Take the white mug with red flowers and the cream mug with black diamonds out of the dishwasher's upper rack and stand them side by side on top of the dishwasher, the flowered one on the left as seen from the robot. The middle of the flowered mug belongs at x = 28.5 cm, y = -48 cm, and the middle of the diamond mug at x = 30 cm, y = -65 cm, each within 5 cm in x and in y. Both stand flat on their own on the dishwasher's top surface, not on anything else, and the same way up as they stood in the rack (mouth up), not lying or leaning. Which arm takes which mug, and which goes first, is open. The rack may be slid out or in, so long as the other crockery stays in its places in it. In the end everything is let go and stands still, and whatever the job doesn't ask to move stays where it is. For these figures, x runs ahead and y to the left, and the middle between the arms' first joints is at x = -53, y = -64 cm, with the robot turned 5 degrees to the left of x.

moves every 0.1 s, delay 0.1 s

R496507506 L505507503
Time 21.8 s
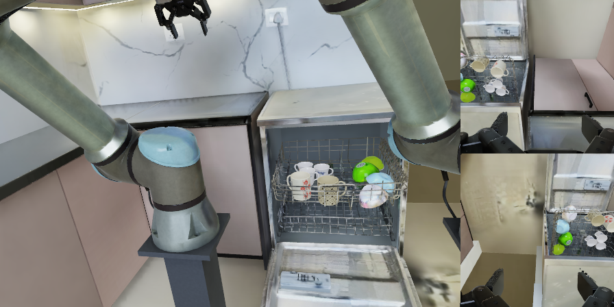C519 R649492458514587548403503523087 L473495501513588546403501524087

R492514511500498500500 L510514507
R484527521499496500500 L519528513499498500500
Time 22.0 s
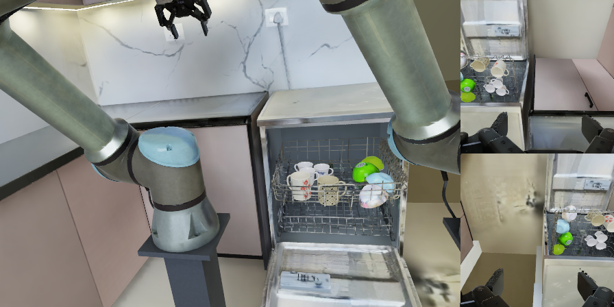C519 R648494459514587548403503523087 L474496502513588546403501524087

R480535527499495500500 L524535516499497500500
R474545535499494501500 L531545520499496501500
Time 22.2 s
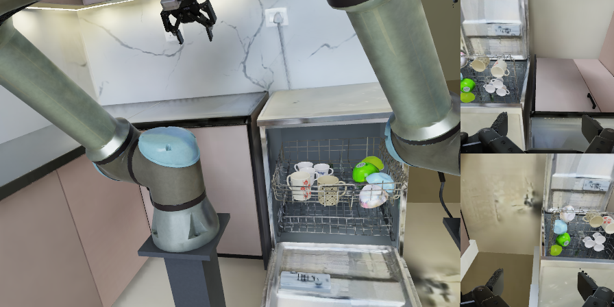C519 R645499463513587548402504520087 L477501504512588546403502523087

R472550538499493501500 L534549522499496501500
R470553540498491501494 L536553523499495501494
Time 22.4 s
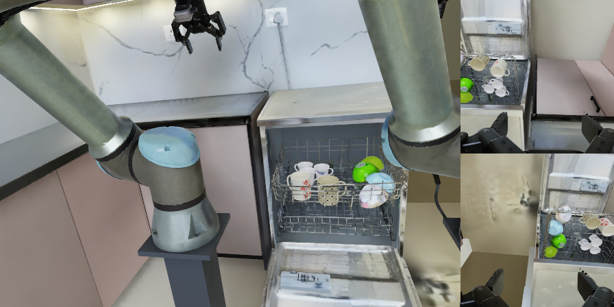C519 R640507470511587548401503516087 L483509508511588546402501521087

R470554540498490501494 L535553523498494500494
R471554539498489501488 L534554523498494500488
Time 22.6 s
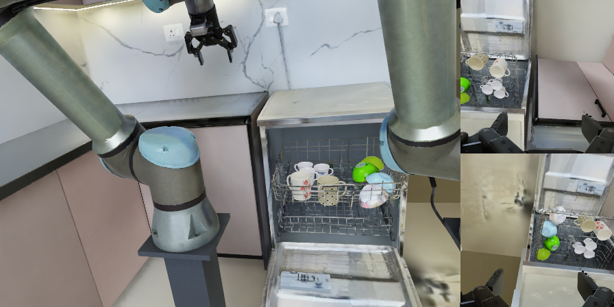C519 R635517477507588547401503510084 L489519512509589545402501518085

R471554539498489501494 L534554523498493501494
R471554538498488500487 L534555522499493501487
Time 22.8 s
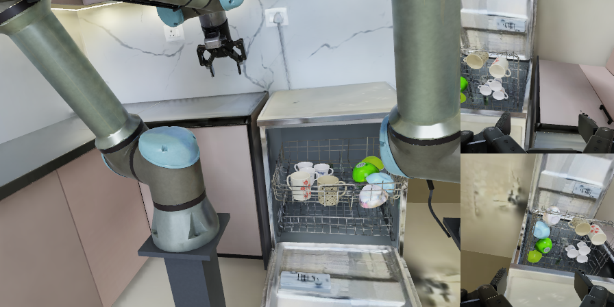C519 R629527484504589546400502503078 L496528517507589545401501513079

R471555538498488500493 L534555522498493501492
R471556537498488500485 L533556521498493500485
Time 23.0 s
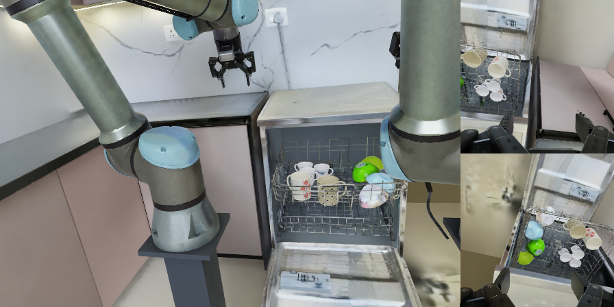C519 R624537491500589545400502496071 L502538521505590544400501509072

R471556537498488501492 L532555521498493501492
R472557536498488500484 L532556520498493501485
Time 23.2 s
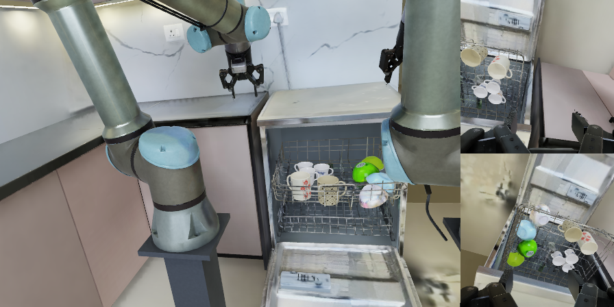C519 R619547498497590544401502488064 L508548525503590543400501504065

R472557536497487500492 L531556521498493501492
R473557536497487500485 L532556521498493500485
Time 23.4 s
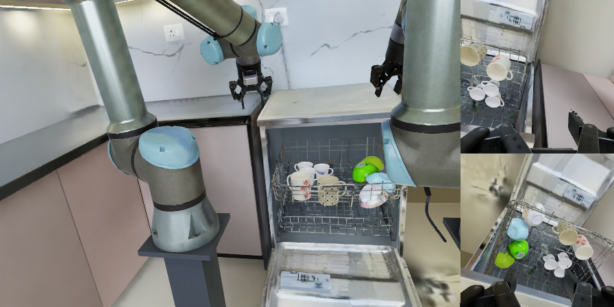C519 R612560506492590542402502478052 L515562530500591541400500499054

R474557536498488500493 L531556521499493500492
R474558535498489500488 L531557520498494500487
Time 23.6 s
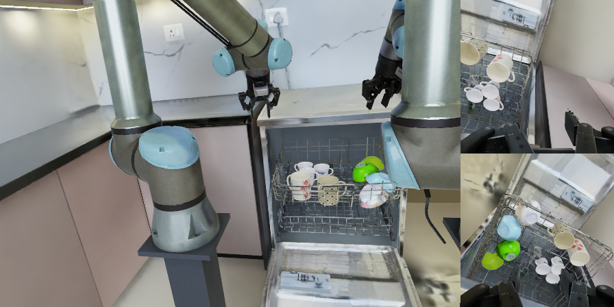C519 R609568511490591540404501472048 L519569533498591541400500495050

R474559534498489500494 L530557519499494500494
R475559533498489500490 L530557519498494500491
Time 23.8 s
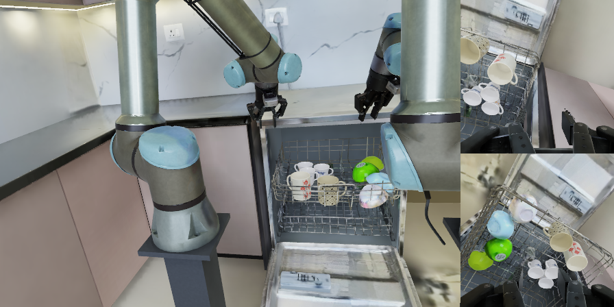C519 R604579517487592538406501466042 L525580536497592540400500491043

R475560532499490500500 L529558518499494500500
R476560532499491500500 L528559519499495500500
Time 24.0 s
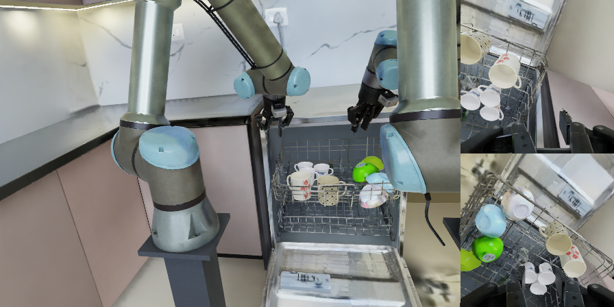C519 R599590523484592536409500459037 L530590540495592539401500487038

R476562531499491500500 L527560517499495500500
R479557528499493500500 L524554516499496500500
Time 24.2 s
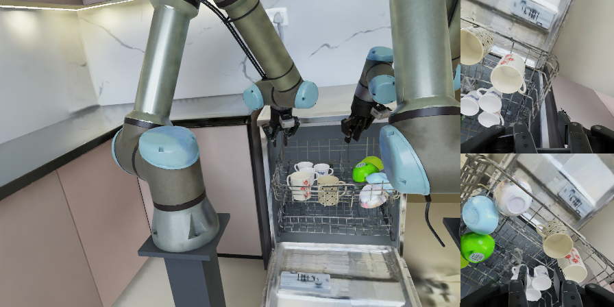C519 R595601529482592534411500454035 L535601543494592538401500484036

R481552524499494500500 L522549514499497500500
R486541519 L517540511
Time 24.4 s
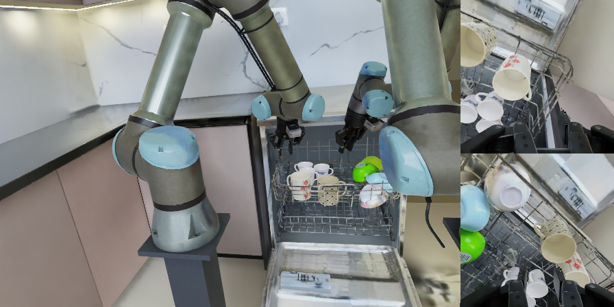C519 R591611534481593533413500450035 L539611546493593537402500482036

R488535516 L514534509
R492524511 L509523505
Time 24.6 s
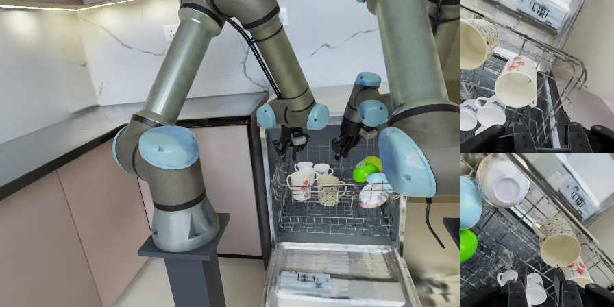C519 R588620538480593532414499448035 L543620548493593537402500481036

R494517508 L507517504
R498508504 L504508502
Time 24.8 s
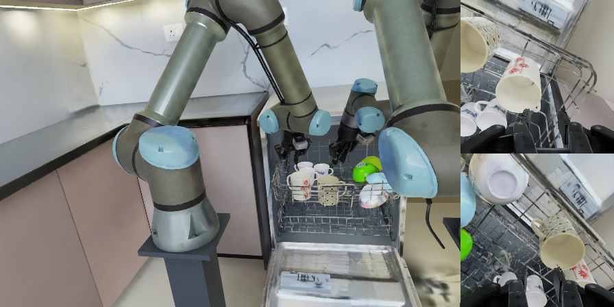C519 R587623539480593532414499448035 L544622549493593537402500481036

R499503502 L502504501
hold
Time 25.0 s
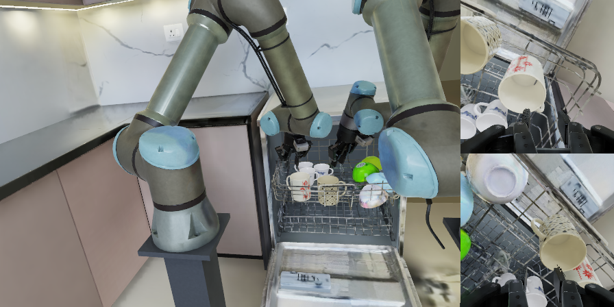C519 R587624540480593532414499448035 L544624549493593537402500481036

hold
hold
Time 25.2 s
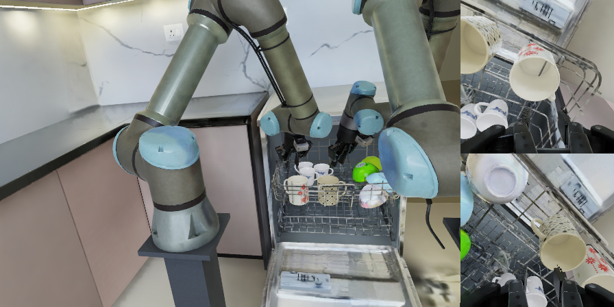C519 R587625540480593532414499448035 L545624550493593537402500481036

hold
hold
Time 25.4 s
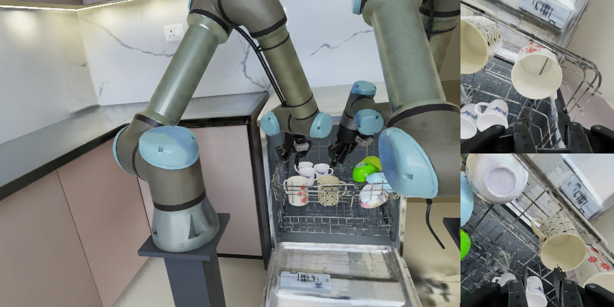C519 R587625540480593532414499448035 L545624550493593537402500481036

R499506502 L496504495497502500495
R498512504 L492508491495504499495
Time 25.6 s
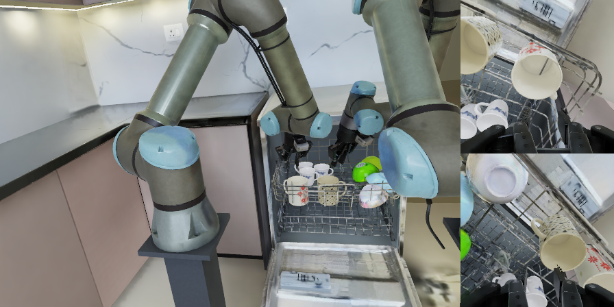C519 R587625540480593532414500448035 L545624549493593536402500481036

R496522506 L486516484489509498495
R495527506 L483521482485512498500
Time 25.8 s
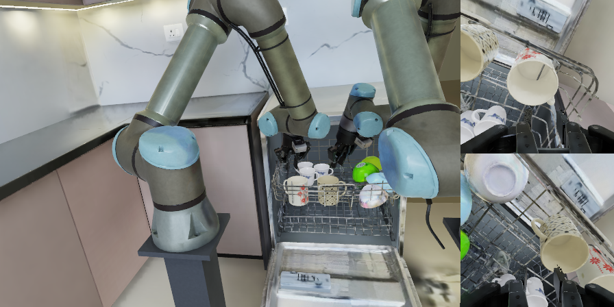C519 R586627541480593532414500448035 L543626547495594533401500485032

R495532506 L486530486485512499500
R496532505500500499500 L490535492489509500500
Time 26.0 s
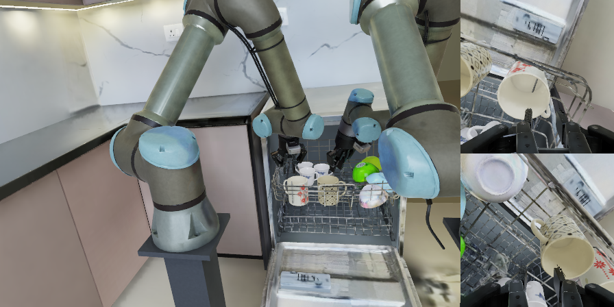C519 R585632542480593532414500448035 L540630544498597524400500493031

R497527504 L497531499495504500500
R498521502 L498524501
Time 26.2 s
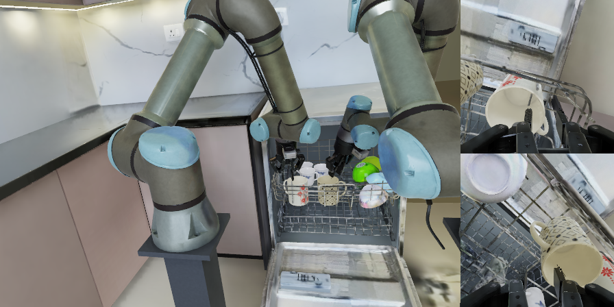C519 R585638543481593532414500448035 L539637543499598518400500498031

R499515501 L500516502
R499512501 L500513502
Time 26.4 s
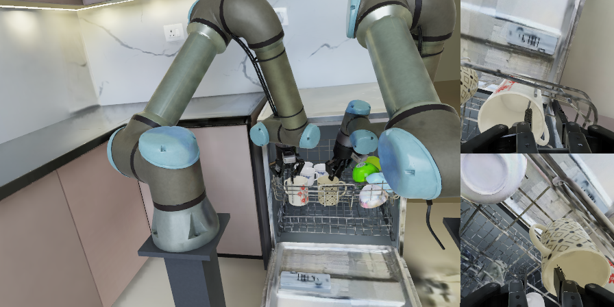C519 R585642544481593532414500448035 L538641543499599517400499498031

R499508501 L500508502
R499505501 L500506501
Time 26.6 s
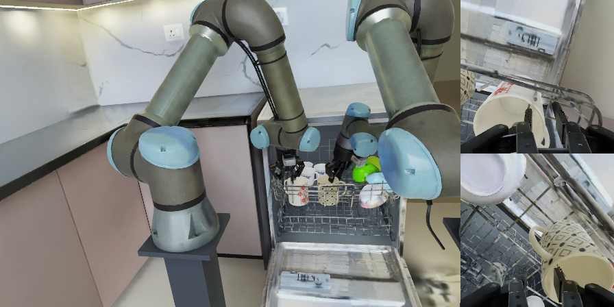C519 R584643544481593532414500448035 L539643543499599517400499498031

R499503500500500500464 L500503501500500500469
R500502500500500500464 L500502501500500500469
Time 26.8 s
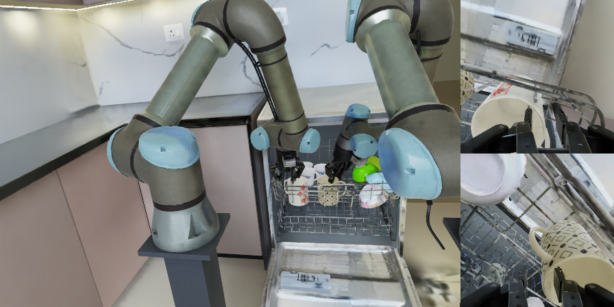C519 R584644544481593532414500448035 L538644543499599517400499498031

R500501500500500500465 L500500501500500500469
R500501499500500500480 L500500500500500500485
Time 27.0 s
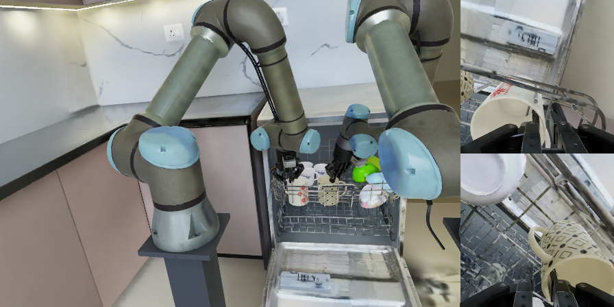C519 R584644544481593532414501448014 L539644543499599517400499498011

R500501499499500500492 L500500500500500500494
R500501499499500500492 L500500500500500500494
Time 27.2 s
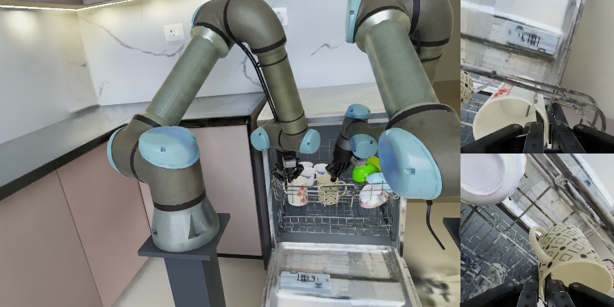C519 R584644544481593532414501448007 L539644543499599517400499498007

R500492500499500500492 L500491500500500500494
R500483499 L500482500
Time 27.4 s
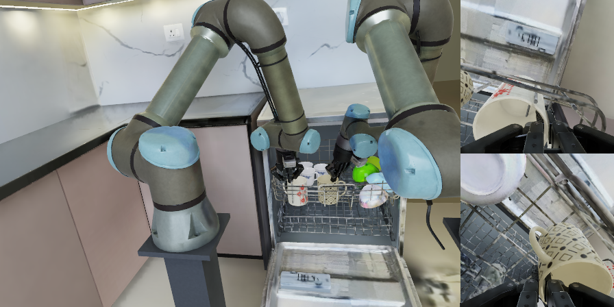C519 R584644544481593532414500448007 L539644543499599517400499498007

R500465500 L500464500
R500454501 L500454501
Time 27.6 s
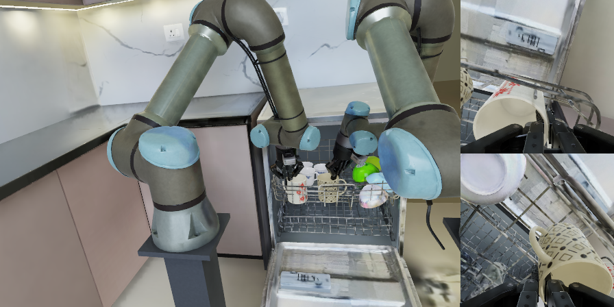C519 R584641544481593531414500448007 L538640543499599517400499498007

R500441502 L500440501
R500436501 L500435501
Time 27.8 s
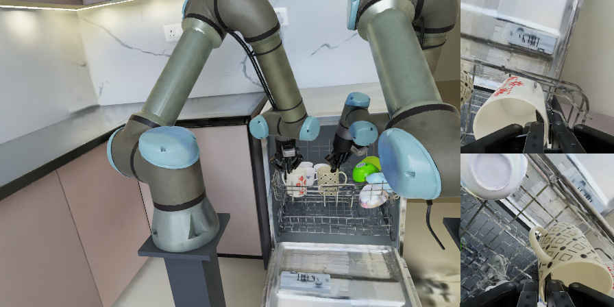C519 R584632544481593531414500448007 L538631543499599517400499498007

R502427503 L501427503
R504424506 L502424506
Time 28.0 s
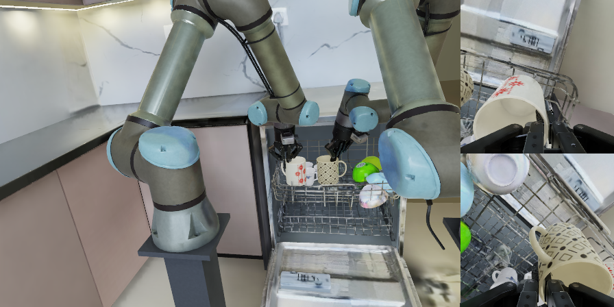C519 R584620544481593531414500448007 L538619543499599517400499498007

R508421508 L504420509
R509421509 L505420510
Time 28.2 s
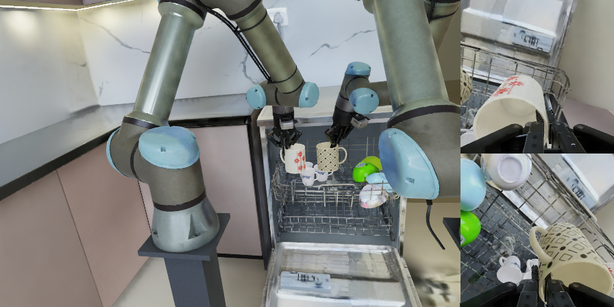C519 R585607545481593531414500448007 L539606544499599516400499498007

R513421506 L505420507
R515421503 L506420504
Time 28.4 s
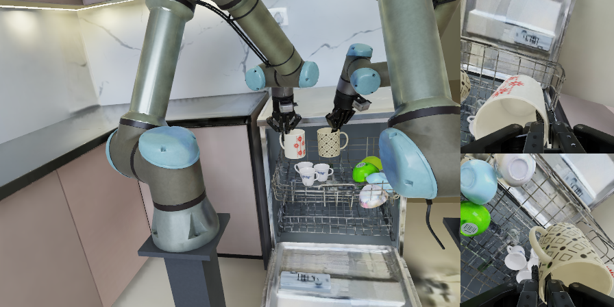C519 R587592546481593531414500448007 L539591546499599516400499498007

R519422501 L507420504
R520422502 L509420507
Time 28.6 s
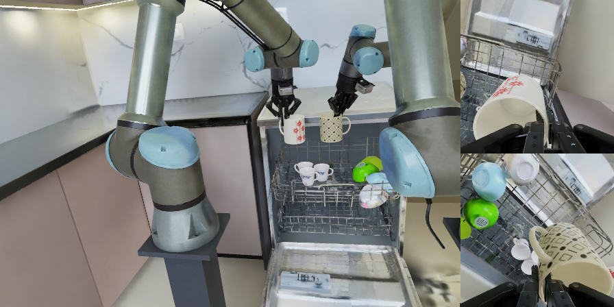C519 R590578546481593531414500448007 L540577546499599516400499498007

R525430516 L513429524
R529436530 L516437538
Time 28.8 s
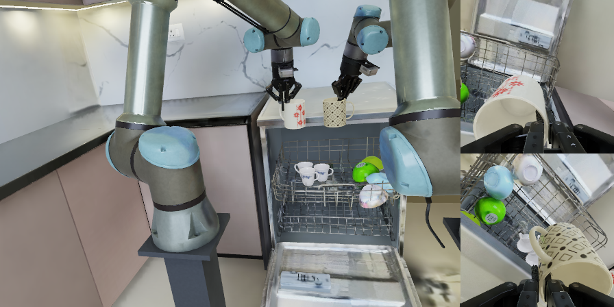C519 R594565547481593531414500448007 L542563548499599517400499498007

R532458550 L519461559
R532476561 L520480567501500499494
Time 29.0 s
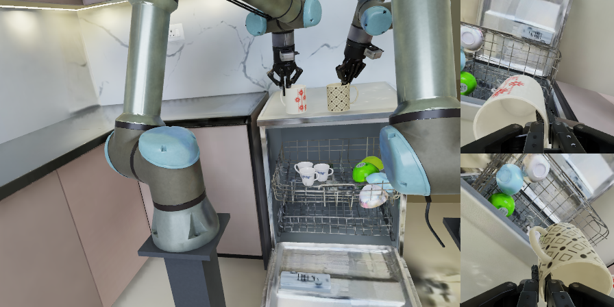C519 R599554554481593532414500448007 L545552556499599517400499498007

R531494569500501501492 L522496575
R531498570 L522499574
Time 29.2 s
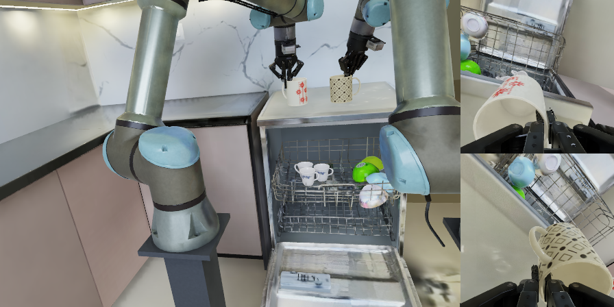C519 R605550566481593532414500449007 L549549569500598517400500498007

R526511561 L519510565
R522520551 L515520554
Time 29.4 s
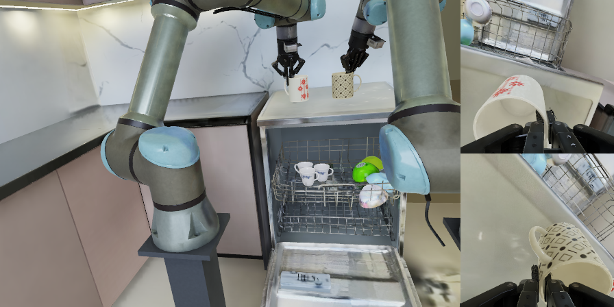C519 R611550578481593532414500449007 L553549583500598518400500498007

R513529530 L509528532
R508529517 L505529519
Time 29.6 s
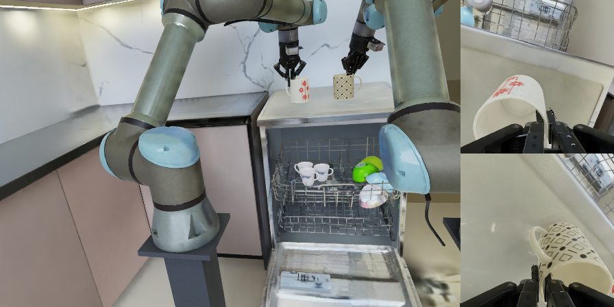C519 R614555587481593532414499449007 L555554592500598518400500498007

R503523506 L502524506
R501518503 L501519503
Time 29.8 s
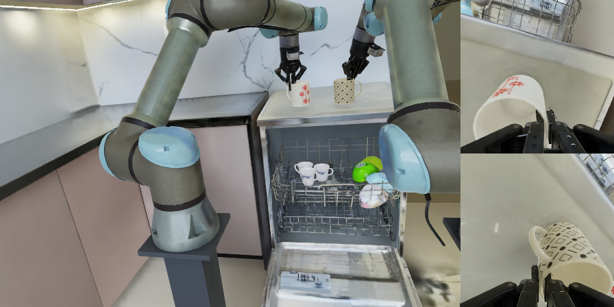C519 R615560589481593532414499449007 L556558595500598518400500498007

R500510500 L500511500
R500507500 L500508500
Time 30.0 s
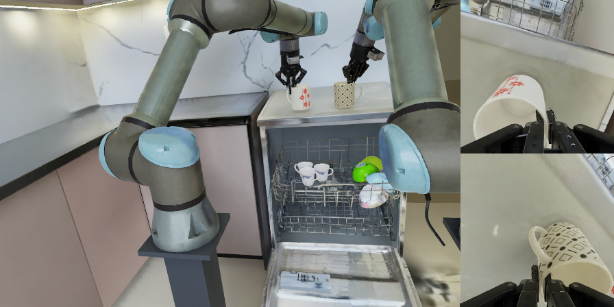C519 R615563590481593532414499449007 L556561595500598518400500498007

R500503500 L500504500
R500503499
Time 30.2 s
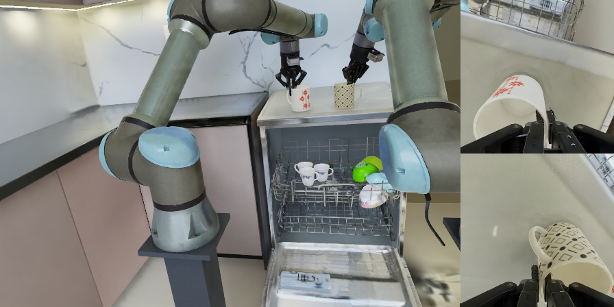C519 R615563590481593532414500449007 L556562595500598518400500498007

R500503499
R500503499
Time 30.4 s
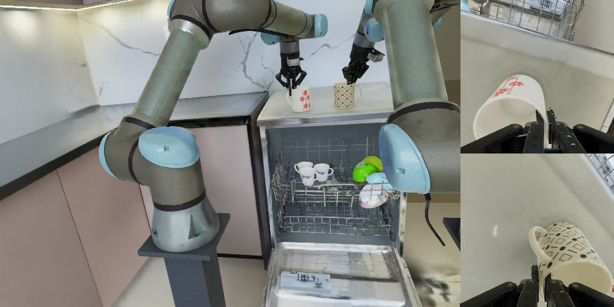C519 R615563590481593532414500449007 L556563595500598518400500498007

R500503499
R500503499
R500503499
R500503499
R500502499499500500524 L500500499499500500526
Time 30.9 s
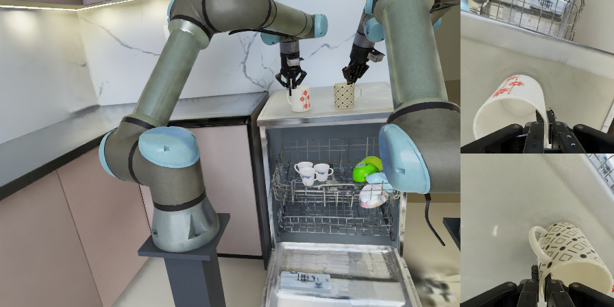C519 R615563590481593532414500449007 L556563595500598518400500498007

R500501499499500500524 L500499499499500500526
R500498499499500500524 L500495499500500500526
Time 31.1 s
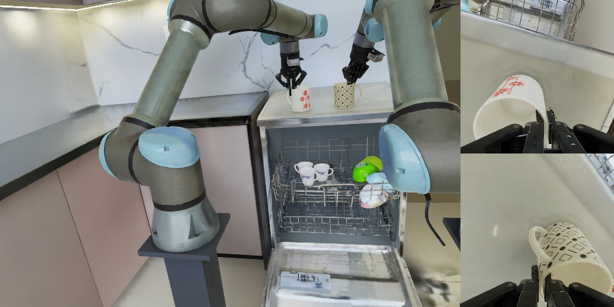C519 R615563590481593532414500449012 L556563595500598517400500498012

R500493499500500500514 L500491501501500500515
R501481498 L500478500
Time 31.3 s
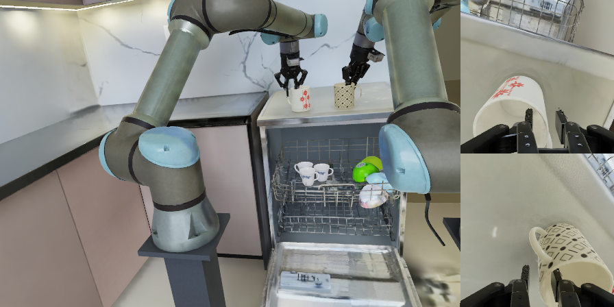C519 R615563590481593531414499449030 L556563595500599517400500498031

R502469497 L501468499
R503454489501500500540 L497452491500500500540
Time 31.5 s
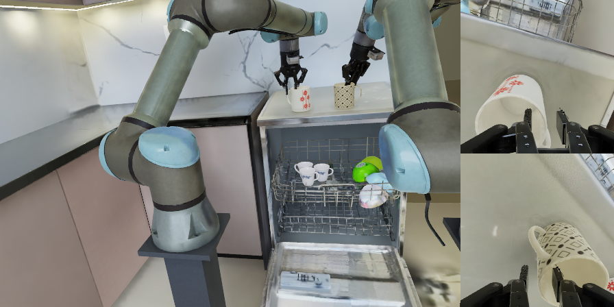C519 R615560589481593531414499449031 L556559595500599517400500498032

R503446480501500500540 L494445484500500500540
R502452469500500500540 L489450474501500500540
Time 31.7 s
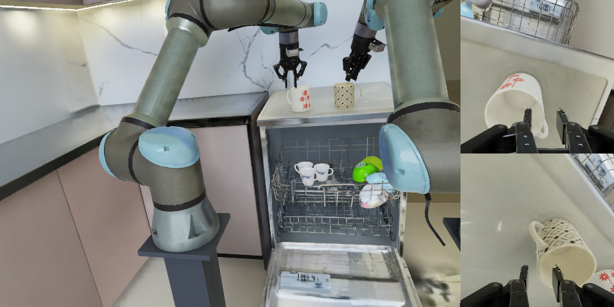C519 R616552587481593531414499449037 L555552593499599517400500498039

R502465464500500500540 L487462470501500499540
R501479469500500500532 L488477472501500499530
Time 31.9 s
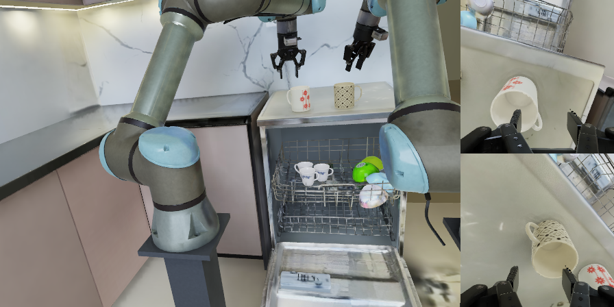C519 R616544581481593531414499449061 L553543588499599517400500498064

R501483477501500500520 L491482480500500499517
R500491489500500500508 L497490490
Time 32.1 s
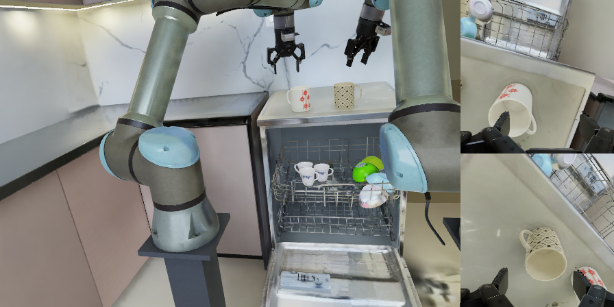C519 R617540576481593531414499449083 L550539583500599517400500498085

R500496495 L499493496
L501497499
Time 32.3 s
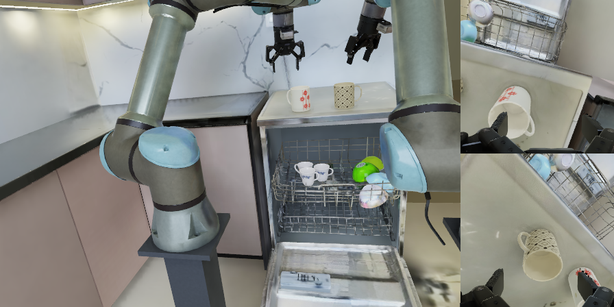C519 R617539574481593531414499449087 L550538582500599517400500498087

L501497499
L501497499
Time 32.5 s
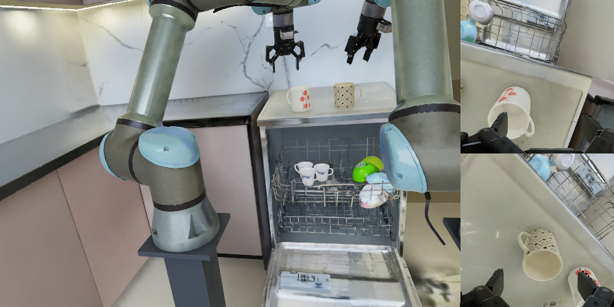C519 R617538574481593531414499449087 L550538582500599517400500498087

L501497499
L500498500
hold
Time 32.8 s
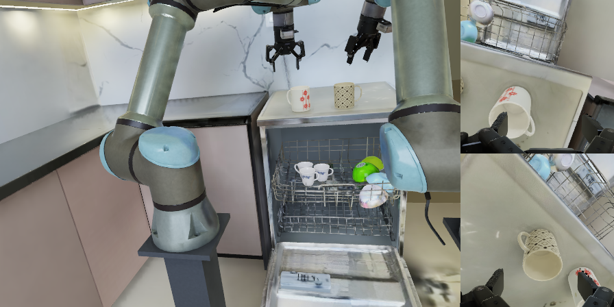C519 R617538574481593531414499449087 L550538581500599517400500498087

hold
hold
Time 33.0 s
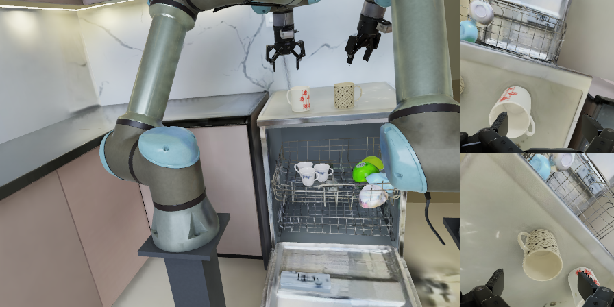C519 R617538574481593531414499449087 L550538581500599517400500498087

hold
hold
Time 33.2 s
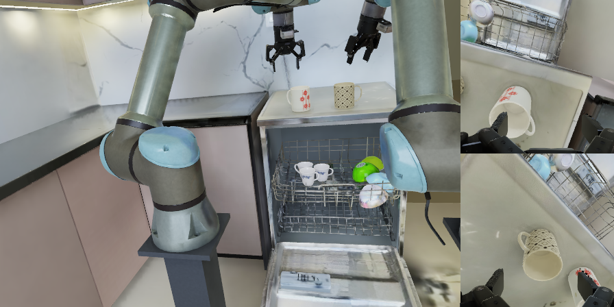C519 R617538574481593531414499449087 L550537581500599517400500498087

hold
hold
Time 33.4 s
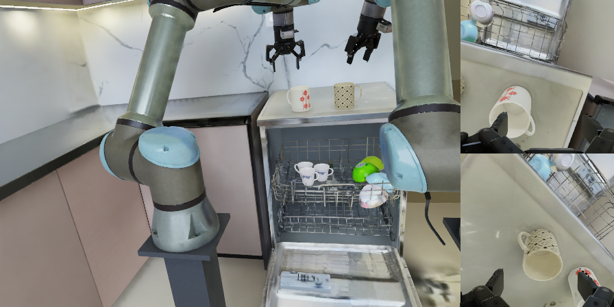C519 R617538574481593531414499449087 L550537581500599517400500498087

hold
hold
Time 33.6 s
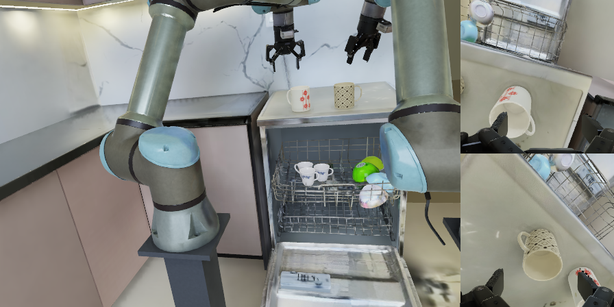C519 R617538574481593531414499449087 L550537581500599517400500498087

hold
hold
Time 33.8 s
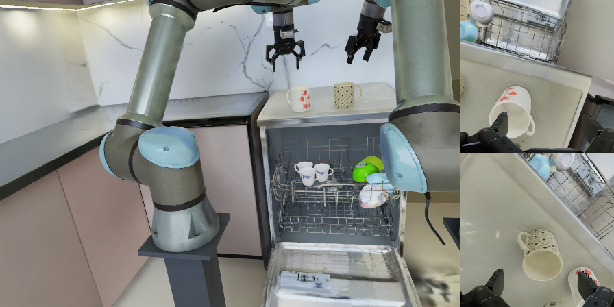C519 R617538574481593531414499449087 L550537581500599517400500498087

hold
hold
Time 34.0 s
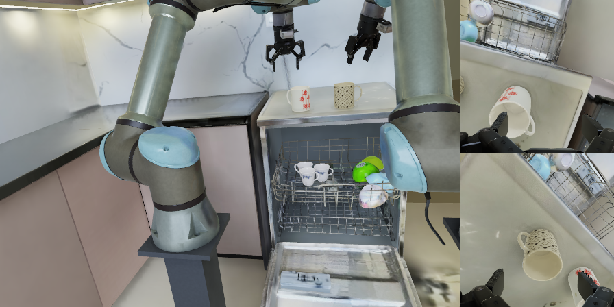C519 R617538574481593531414499449087 L550537581500599517400500498087

done
